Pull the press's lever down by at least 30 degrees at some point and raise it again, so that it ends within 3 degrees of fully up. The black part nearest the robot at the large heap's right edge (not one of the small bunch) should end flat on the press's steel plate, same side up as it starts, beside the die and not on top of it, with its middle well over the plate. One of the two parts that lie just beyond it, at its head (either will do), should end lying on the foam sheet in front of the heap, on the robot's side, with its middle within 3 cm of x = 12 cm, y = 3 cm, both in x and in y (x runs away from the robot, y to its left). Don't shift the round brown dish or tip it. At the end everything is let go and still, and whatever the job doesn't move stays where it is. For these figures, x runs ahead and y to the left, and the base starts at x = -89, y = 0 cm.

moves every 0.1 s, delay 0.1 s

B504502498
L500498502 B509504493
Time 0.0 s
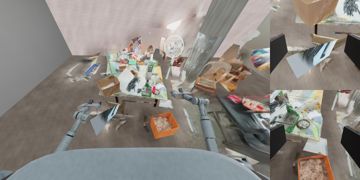C546 R603672410502557582600496500088e607650261 L399692390501561579600500499088e392654242 E500545

L500498502 B513506489
B516508488
L500499502 B517509486
L500499502 B517509486
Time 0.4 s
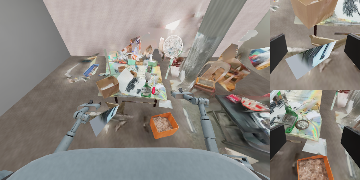C545 R604672417502557582600496501088e608650268 L399692396501561579600500499088e393654247 E500545

B517509486
B517509486
B517509486
B518509486
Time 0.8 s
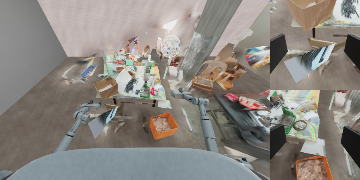C545 R605672415502557582600496501088e609650266 L401692395501561579600500499088e394655246 E500545

B518509486
B518508485
B517508485
B517508485
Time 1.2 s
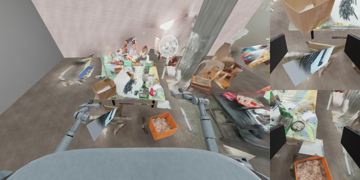C545 R602672417503557582600496499088e604650268 L397692400502561579600500498088e388654251 E500545

B517509485
B517509485
B517509486
B517509486
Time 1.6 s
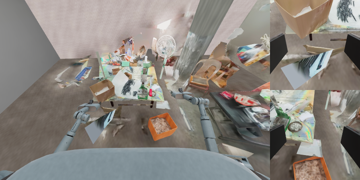C544 R604669419502557582600496501088e609647270 L400689399501561579600500499088e393652250 E500545

B517509486
B517509486
B517509485
B517509485
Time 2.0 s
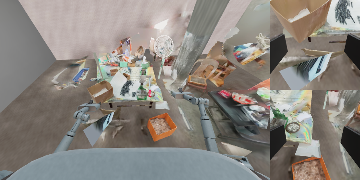C545 R601672413503557582600496499088e603650264 L397692396502561579600500498088e388654247 E500545

B517509485
B517509485
B518509486
B518509486
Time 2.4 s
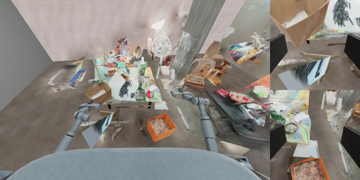C545 R605670413503557582600496499088e607648264 L400691396502561579600500497088e391653247 E500545

B518509486
B517509486
B517509485
B517509485
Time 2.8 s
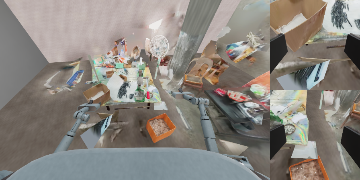C545 R609672413502557582600496500088e612649264 L404692394501561579600500499088e397654245 E500545

B517508485
B517508486
B517509486
B517509486
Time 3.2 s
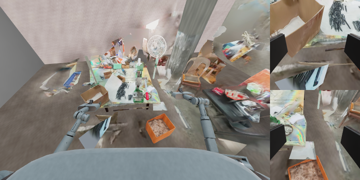C545 R605672410503557582600496499088e607650261 L400692393502561579600500498088e392654244 E500545

B517509485
B517509485
B517509485
B517509486
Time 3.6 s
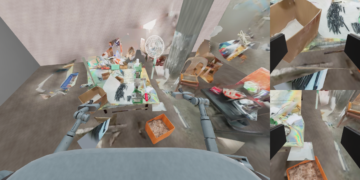C546 R605672414503557582600496499088e607650265 L400692396502561579600500498088e392654247 E500545

B517509486
B517509486
B517509485
B517509485
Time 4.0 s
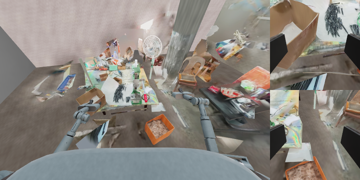C545 R604669412502557582600496501088e608647263 L400690392501561579600500499088e393652243 E500545

B517509485
B517509485
B517509486
B517509486
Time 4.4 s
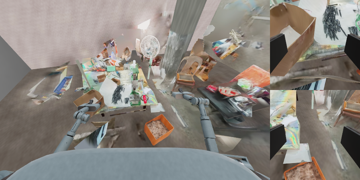C545 R606672414502557582600496500088e609650265 L401692396501561579600500498088e394654247 E500545

B517509486
B517509485
B517509485
B517508485
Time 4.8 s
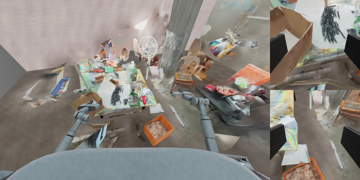C545 R603671413502557582600496500088e607649264 L399692394501561579600500499088e392654245 E500545

B517508486
B517509486
B517509486
B517509486
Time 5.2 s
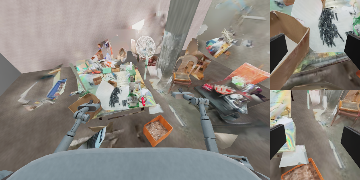C546 R605673415501557582600496502088e611651266 L401693392499561579600500500088e396655242 E500545

B517509485
B517509485
B517509485
B517509485
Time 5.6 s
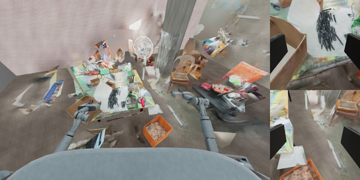C545 R607670413503557582600496499088e609648264 L402691395502561579600500498088e394653246 E500545

B517509486
B517509486
B516509486
B516509486
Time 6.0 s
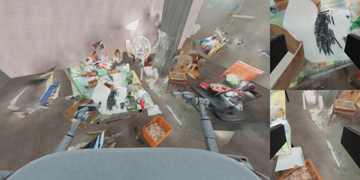C545 R609673414503557582600496499088e611651265 L404693396502561579600500498088e395655247 E500545

B516509486
B517509485
B517509485
B517509485
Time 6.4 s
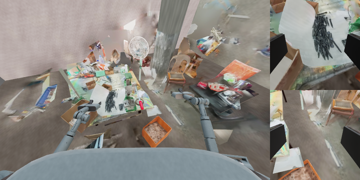C545 R606669413502557582600496500088e610647264 L402689393501561579600500499088e394651244 E500545

B517509485
B517509486
B517509486
B517509486
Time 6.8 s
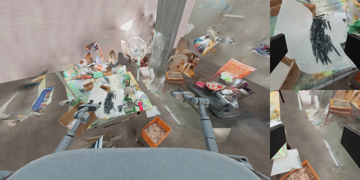C546 R603672412502557582600496500088e606650263 L398692394501561579600500498088e390654245 E500545

B517508486
B517508485
B517508485
B517508485
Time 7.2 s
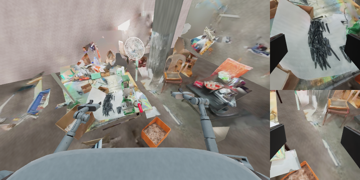C545 R608670412503557582600496500088e610648263 L403691394502561579600500498088e395653245 E500545

B517508485
B517508486
B517508486
B518507486
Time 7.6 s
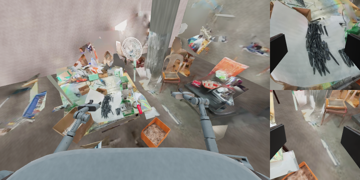C545 R605669415502557582600496501088e609647266 L400689395501561579600500499088e394651246 E500545

B518507486
B518507485
B518507485
B518507485
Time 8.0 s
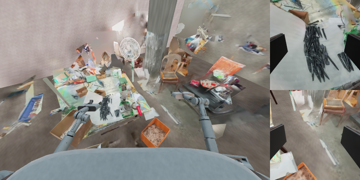C544 R603670417502557582600496500088e607648268 L399690398501561579600500498088e391652249 E500545

B518507485
B518507486
B518507486
B517507486
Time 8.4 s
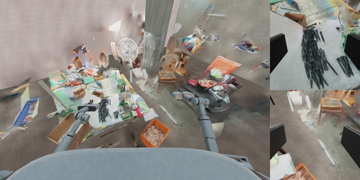C544 R604668415503557582600496499088e607646266 L400689398502561579600500498088e391651249 E500545

B517507486
B517507485
B518507485
B518507485
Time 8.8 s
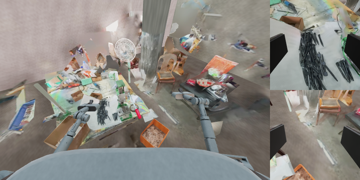C545 R605672414503557582600496500088e608650265 L401692396501561579600500498088e393654247 E500545

B518507485
B518507486
B518507486
B518507486
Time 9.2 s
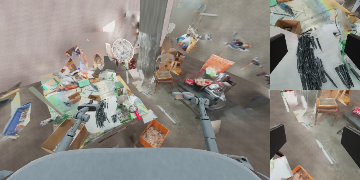C545 R608671415501557582600496501088e613649266 L404692394500561579600500499088e398654245 E500545

B518507486
B518507485
B518507485
B518507485
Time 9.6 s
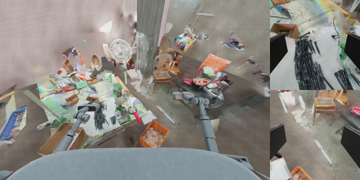C545 R607671411502557582600496500088e610649262 L403691392501561579600500498088e394653243 E500545

B518507486
B518508486
B518508486
B518508486
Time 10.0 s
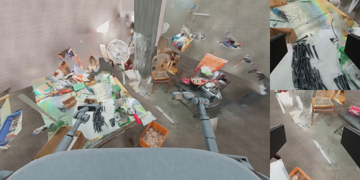C546 R602670408503557582600496499088e603648259 L397690392502561579600500497088e387652243 E500545

B513505489
B508503493
hold
hold
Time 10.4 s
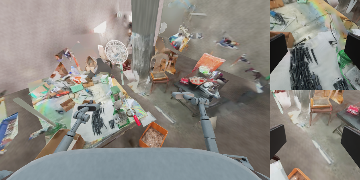C546 R606676413502557582600496501088e610654264 L402696393501561579600500499088e395658243 E500545

hold
hold
R494500496498499500500 L500503494498500500495
R488500492497498500500 L501507488496500500495
R474500484494496500500 L502513478494500500484
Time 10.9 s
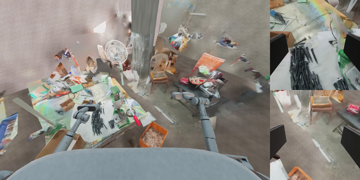C546 R604676411501559580600496502088e609654264 L401697391500563578600500499084e395658242 E500545

R462501476490494500500 L502519468491499500486
R451499471488492500500 L502521464489499500481
R445498468487491500500 L503521464490500500485
R443498467487491500494 L503521464490500500481
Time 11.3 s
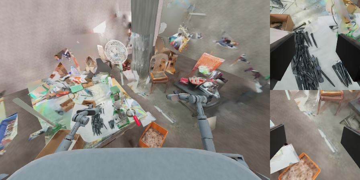C546 R585677398493573567599497514088e604654266 L402705376500574568600500500057e395659237 E500545

R444498467487491500494 L502522463489499500485
R443498466486490500495 L503521464489499500480
R443498467486490500500 L503521464490500500484
R443498467486491500500 L502518469491500500484
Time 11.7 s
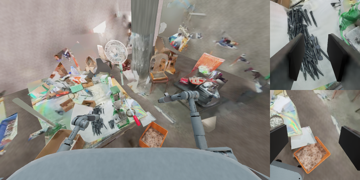C546 R561677382485586548596501528080e595652271 L403714361499584555600500501029e395659232 E500545

R443498466486491500500 L502516472492499500488
R443498466487491500495 L502511481495499500492
R443499466486491500495 L501507488497500500495
R443499466486491500500 L501503495
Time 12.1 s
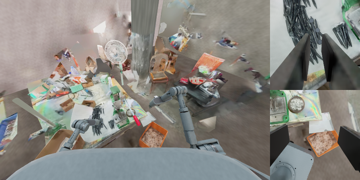C546 R538677367480595526592508539076e582648277 L404720352499588547600501502015e396659228 E500545

R444498467487491500500
R447498469487491500495
R452499471488492501495
R462499477491494501500e485489511
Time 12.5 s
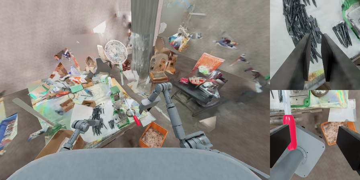C546 R518677354479597507587516547072e571644282 L404720352499588547600500502015e396659228 E500545

R470499482493495500500e492491511
R481499489495497499500
R488499493497498500500
R495500497
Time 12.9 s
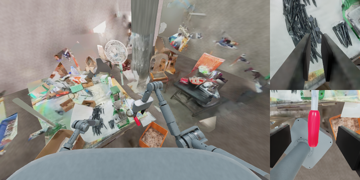C546 R507677347478598496584521551071e566640285 L404720352499588547600500502015e396659228 E500545

Re504500503
Re505500503
hold
hold
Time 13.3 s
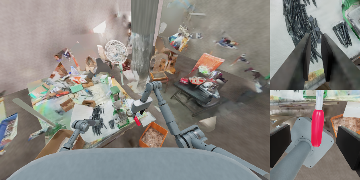C546 R506677347478597495583521552071e566640286 L404720352499588547600500502015e396659228 E500545

hold
R499506499500500500495
R499513498500500500495
R498526496500500500488
R498537494500501499489
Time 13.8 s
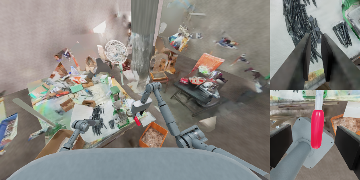C546 R505682346478597496583521551061e567641284 L404720352499588547600500502015e396659228 E500545

R499537493500501499489e514510492
R499532494500500500492e515508495
R501522497500500500495
R500514497
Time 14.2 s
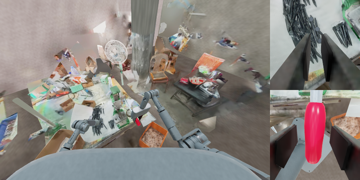C546 R505694345479598496584520551050e571644281 L404720352499588547600500502015e396659228 E500545

R500506499500500500476
R500502500500499499477
R500500500500499500492
hold
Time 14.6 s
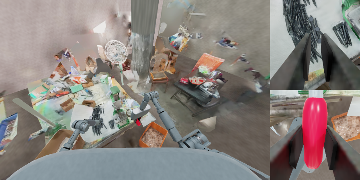C546 R504697344478598496584521550030e571645280 L404720352499588547600500502015e396659228 E500545

hold
hold
R499508501503499501506
R498517502506500503500
R497527505510500506500e520515479
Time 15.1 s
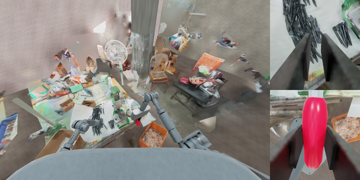C546 R504700344476597500584521551030e574647276 L404720352499588547600500502015e396659228 E500545

R496534507512500508500e524518473
R495541509514500509500
R492545512516500509500
R489545514516500510500
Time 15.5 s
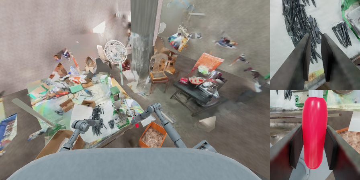C546 R500717349463591520581520555030e581654265 L404720352499588547600500502015e396659228 E500545

R489544515515500510500
R490538516514500508500
R489533517513501507500
R490523514510500506500
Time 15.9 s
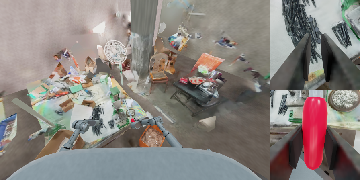C546 R495731357452579538579519559030e584657257 L404720352499588547600500502015e396659228 E500545

R492516511507500505500
R496508506504500502500
R499503501
hold
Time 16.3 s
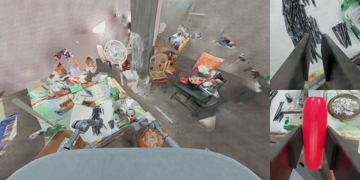C546 R493736361448573545578518560030e584657257 L404720352499588547600500502015e396659228 E500545

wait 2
R504494495497499498500 L499504504499499500500
R507488490494499497500 L498509508499498500500
R510479487491499495500 L497517517500495500500
R512473482488499492500 L496525524500493500500
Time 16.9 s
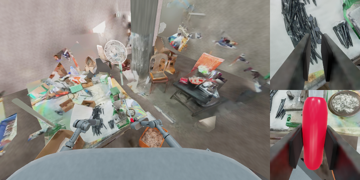C546 R495731357451579538578519560030e584656258 L403724355497589546600500505015e398659233 E500545

R513463482486500491500 L497527527499493499500
R513458482484500490500 L497527527499493499500
R512456485484500490500 L496527527500492500500
R510454488485499491500 L496528528500492500500
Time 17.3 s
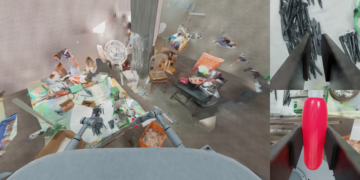C546 R500717349463591520580521556030e582654264 L402735365493589545599500515015e402659242 E500545

R507456492486499491500 L497528527499493500500
R505460495487499492500 L496526526499493500500
R502469497490499494500 L498523520500495500500
R501477499493500496500 L499521514500497500500e496494523
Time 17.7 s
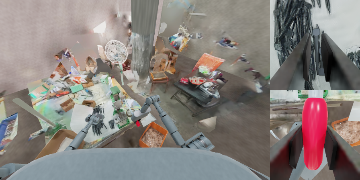C546 R504701345475597499583522551030e575648277 L400747375489589543597500525015e405657255 E500545

R500488500497500498515 L499521507e493496517
R500497501500500500515 L498520504
R501495500500501500516e508499506 L500516501
R502490500499501500510e508497509 L500511500
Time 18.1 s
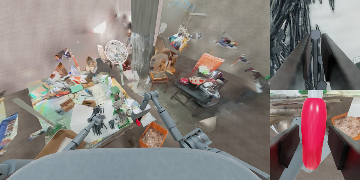C546 R505697343478597495583521552052e573644282 L400756378488589543596500527015e405655262 E500545

R506478503 L500505500
R507468502
R516466507
R526468512
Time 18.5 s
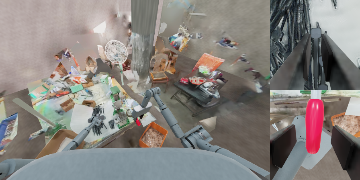C546 R509686344478597494583522552055e576643286 L400758378488590543596500527015e404655263 E500545

R532478515 Le493500502
R534487516 Le492500502
R529493514
R523495511
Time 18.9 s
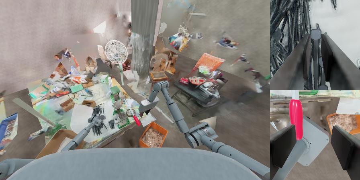C546 R522679351478597495583521551055e582641291 L400757378488589543596500528015e403655263 E500545

R515497507
R510498505
R504499502
hold
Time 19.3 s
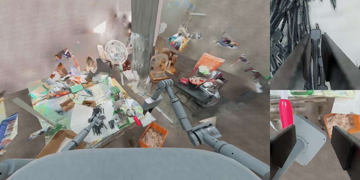C546 R526678353478597495583521552055e586641292 L400757378488589543596500527014e403655263 E500545

hold
hold
L499502501
L499503501
L499503501
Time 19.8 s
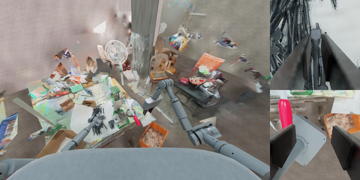C546 R526678353478597495583521551055e586641292 L400758378488589543596500527014e403654263 E500545

L500503501
L500503501
L499503501
L500503500
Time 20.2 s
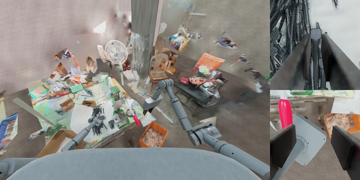C546 R526678353478597495583521551055e586641292 L400759379488589543596500527014e403654264 E500545

L500503500
L500503500
L499503500
L499503500
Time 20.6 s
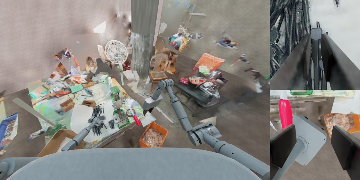C546 R526678353478597495583521551055e586641292 L400761379488589543596500527014e403654265 E500545

L500502500
L500502500
L500502500
hold
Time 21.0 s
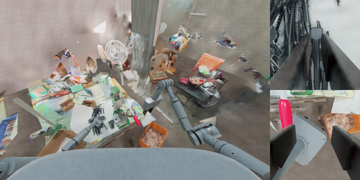C546 R526678353478597495583521551055e586641292 L400761379488589543596500527014e403654265 E500545

hold
hold
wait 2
L500500500500500500491
L500500500500500500491
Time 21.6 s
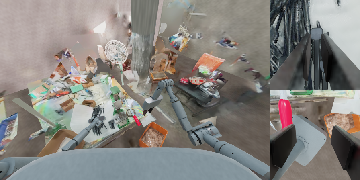C546 R526678353478597495583521551055e586641292 L399761379487589543596500527006e403654266 E500545

hold
hold
hold
hold
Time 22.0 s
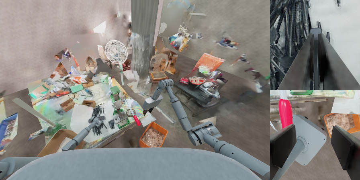C546 R526678353478597495583521551055e586641292 L399761379487589543596500527005e403654265 E500545

L500500500500500500506
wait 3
L500494500
L500489500
L501488499
L502490497
L503492495501495500500
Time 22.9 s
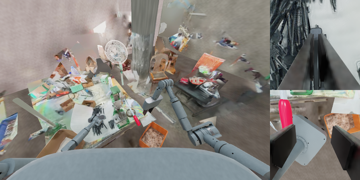C546 R526678353478597495583521551055e586641292 L400757379488589544596500528005e404655263 E500545

L504493493501490500500
L508495489501487499500
L510495486501485499500
L509497486501488499500e510502491
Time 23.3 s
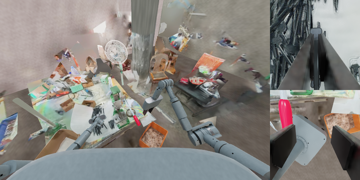C546 R526678353478597495583521551055e586641292 L402754374480589542589499545005e409656259 E500545

L508498490501490499500e502502494
L507500487501486500500
L510501484502481500500
L514503478502476500500
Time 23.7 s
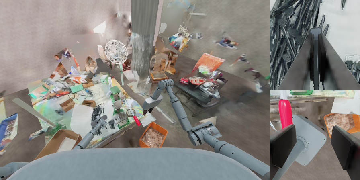C546 R526678353478597495583521551055e586641292 L405753369471588539577497564005e416656257 E500545

L516504473502473499500e519498499
L519504472503472498500e514498502
L516503473503472500500
L516503476502475500500
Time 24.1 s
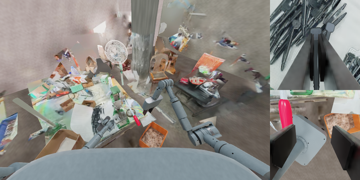C546 R526678353478597495583521551055e586641292 L411755358459587528547493588005e423655257 E500545

L516502480502479499500e508496510
L512501484501483499500e498498509
L507501489501487500500
L505501494501492499500
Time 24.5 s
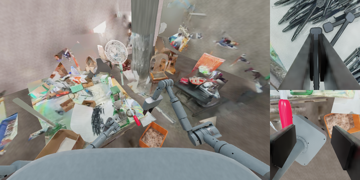C546 R526678353478597495583521551055e586641292 L416756349452587516515491598005e428653260 E500545

L504501496501495499500
L501500498e491501504
Le489502504
hold
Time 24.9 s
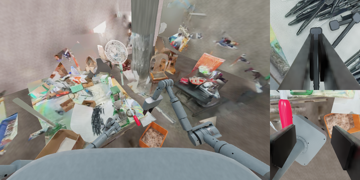C546 R526678353478597495583521551055e586641292 L417757348452587514511490599005e428653261 E500545

hold
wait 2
L500503500
L501507500
L501510500
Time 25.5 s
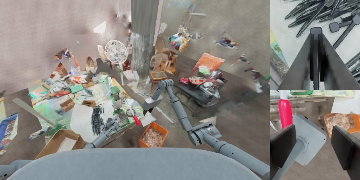C546 R526678353478597495583521551055e586641292 L417758348452587514511490599005e426653263 E500545

L500511500499500501500e488498514
L500509500e486499514
L497505502
L499502501
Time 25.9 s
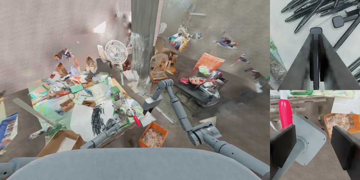C546 R526678353478597495583521551055e586641292 L418761348451586513511491599005e423652267 E500545

hold
hold
hold
L500500500500501500514
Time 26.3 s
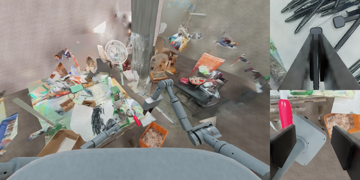C546 R526678353478597495583521551055e586641292 L417761348451586513511491599005e423652267 E500545

L500500500500501500510
hold
hold
hold
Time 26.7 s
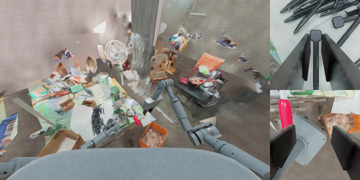C546 R526678353478597495583521551055e586641292 L417761348451586514511491599015e423652267 E500545

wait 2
L500494500
L500488500
L500489502501500499500
L500492503501501499500e487503499
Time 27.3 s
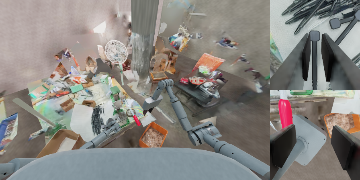C546 R526678353478597495583521551055e586641292 L418758349452587515512490599015e421653265 E500545

L500495504499508500500e481504500
L499497506498514500500
L499499508497521500500
L500500511496527501500
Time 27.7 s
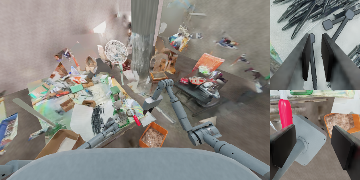C546 R526678353478597495583521551055e586641292 L418756351456587521532493595015e414655263 E500545

L499501511496527501505
L499501511496526501505e468501499
L499501509496522501500e472500501
L498500508497518501500
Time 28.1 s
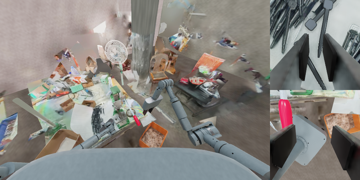C546 R526678353478597495583521551055e586641292 L417757356465589531565499576020e404656261 E500545

L499500505499512500500
L499501503499508500500
L499504501499504500500
L499507502
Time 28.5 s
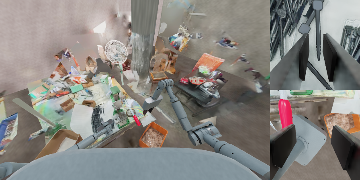C546 R526678353478597495583521551055e586641292 L418757357470589533574500567020e399656261 E500545

L500505501
hold
hold
hold
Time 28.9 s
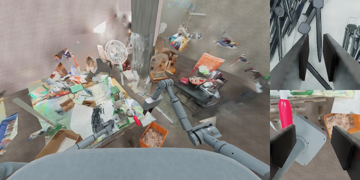C546 R526678353478597495583521551055e586641292 L417759357470589533575501566020e399655262 E500545

L501501501
L501502502
L501502502500499500500
L501502502
L501502503500499501500
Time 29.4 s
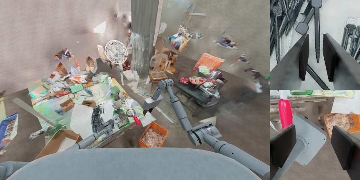C546 R526678353478597495583521551055e586641292 L418760358470589533574500567020e400655263 E500545

L501503503
L502502502500499500500
L501503501
L501503501
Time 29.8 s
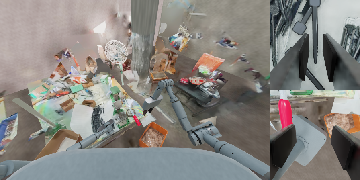C546 R526678353478597495583521551055e586641292 L418761359469589533573501568020e402655265 E500545

L500503500
L500503500
L500502500
L500502500
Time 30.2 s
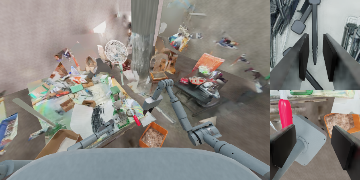C546 R526678353478597495583521551055e586641292 L418762359469589532573501568020e402654265 E500545

hold
L500502500
hold
L500501500
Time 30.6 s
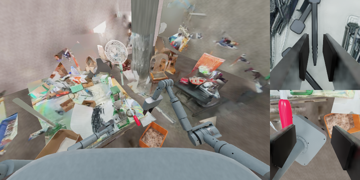C546 R526678353478597495583521551055e586641292 L418763359469589532573501568020e403654266 E500545

L500502500
hold
L500500500
hold
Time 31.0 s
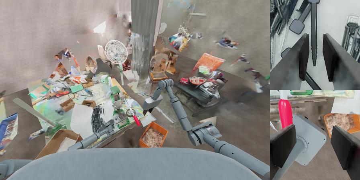C546 R526678353478597495583521551055e586641292 L419763359468589533574501568020e403654266 E500545

hold
hold
L500501500500500500485
L500502500500500500485
L500496500
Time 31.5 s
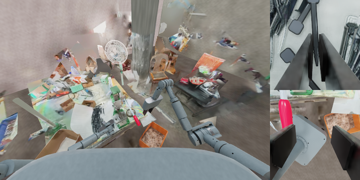C546 R526678353478597495583521551055e586641292 L419763359468589533574501568005e403654265 E500545

L501489498
L507479501501502500500
L514473504502504499500
L526469508504507499506
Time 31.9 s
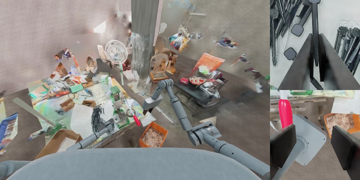C546 R526678353478597495583521551055e586641292 L422755361470589535575499566005e402655264 E500545

L536465510505509499500
L544475512504508498500
L548486514503506499500
L544495513503504500500
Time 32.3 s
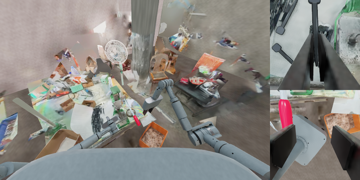C546 R526678353478597495583521551055e586641292 L435745364475587542581495558005e404655263 E500545

L542498513503504499500
L533500509501503499500
L526500508501502500500
L518499506
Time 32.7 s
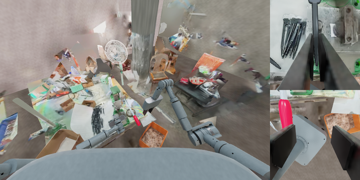C546 R526678353478597495583521551055e586641292 L452745370478586546584493554005e414653269 E500545

L511499503501501500500
L505500502e496498506
Le494498506
hold
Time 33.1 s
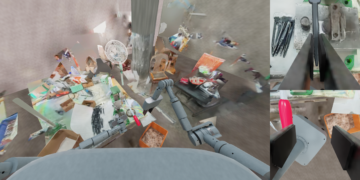C546 R526678353478597495583521551055e586641292 L456744371479585548585492553005e416652271 E500545

hold
hold
L499504501498501498500
L499508502495501497500
L497509503494500497500
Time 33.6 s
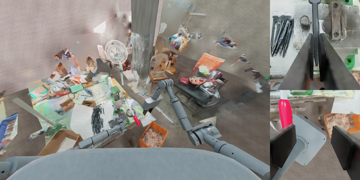C546 R526678353478597495583521551055e586641292 L456746371480587546585492552005e415651272 E500545

L497509504495500497500
L499509503497500498500
L500508502e496495511
L500507501e495496510
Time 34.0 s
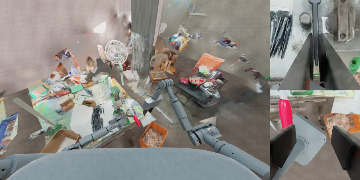C546 R526678353478597495583521551055e586641292 L455750371484590540584491553005e415650276 E500545

L498506502
L499503500
hold
hold
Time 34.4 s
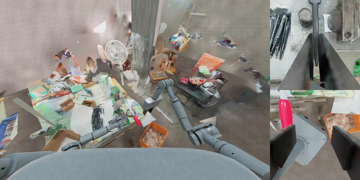C546 R526678353478597495583521551055e586641292 L454752372484590540585492553005e414649278 E500545

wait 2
L501500501
L503500502
L503500502
L503500502
hold
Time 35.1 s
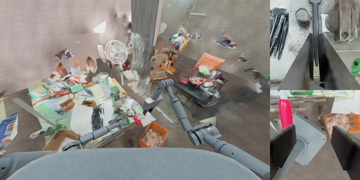C546 R526678353478597495583521551055e586641292 L455752372484590540585492553005e415648279 E500545

hold
hold
hold
L500500500500500500514
L500500500500500500510
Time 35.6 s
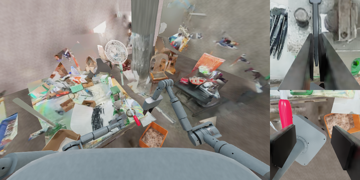C546 R526678353478597495583521551055e586641292 L455752372484590540585492553014e416648279 E500545

hold
hold
hold
hold
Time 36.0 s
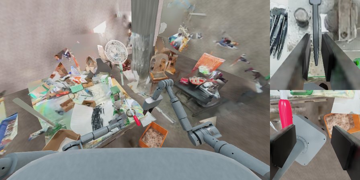C546 R526678353478597495583521551055e586641292 L455752372484590540585492553015e415649278 E500545

hold
L501495499
L502489498
L500481490501501501510
L497476482503502502510
L492476468505503505528
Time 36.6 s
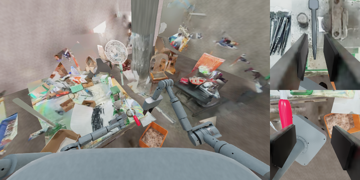C546 R526678353478597495583521551055e586641292 L456744369483589542585492552025e411651273 E500545

L487476456506505508525
L487480456505506507530
L488482460505505506521
L490485468504503505519e494510457
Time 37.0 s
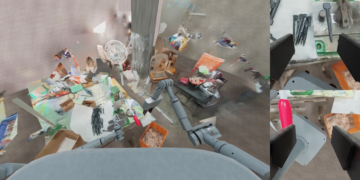C546 R526678353478597495583521551055e586641292 L451735354477583550589497546068e403656260 E500545

L493489474503503504512e501509459
L496494481502501502507
L497497488
L499498495
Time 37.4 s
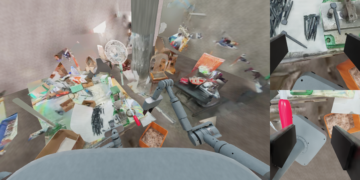C546 R526678353478597495583521551055e586641292 L448730345475580555590499543087e401659247 E500545

Le504501492
Le505501493
hold
hold
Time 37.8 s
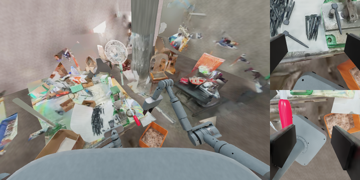C546 R526678353478597495583521551055e586641292 L448730344474580554590500543087e401659246 E500545

hold
hold
hold
hold
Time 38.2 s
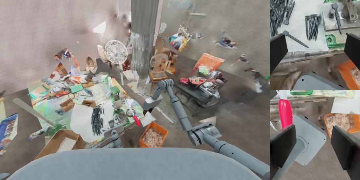C546 R526678353478597495583521551055e586641292 L448730344474580554590500543087e401659245 E500545

hold
hold
hold
hold
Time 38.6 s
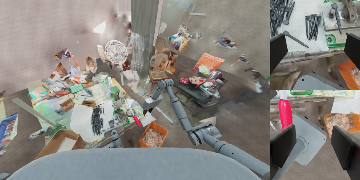C546 R526678353478597495583521551055e586641292 L448730344474580554590500543087e401659245 E500545

hold
hold
hold
hold
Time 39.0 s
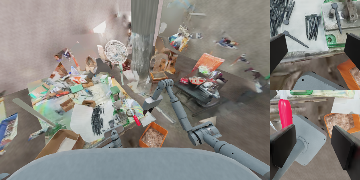C546 R526678353478597495583521551055e586641292 L448730344474580554590500543087e401659245 E500545

done
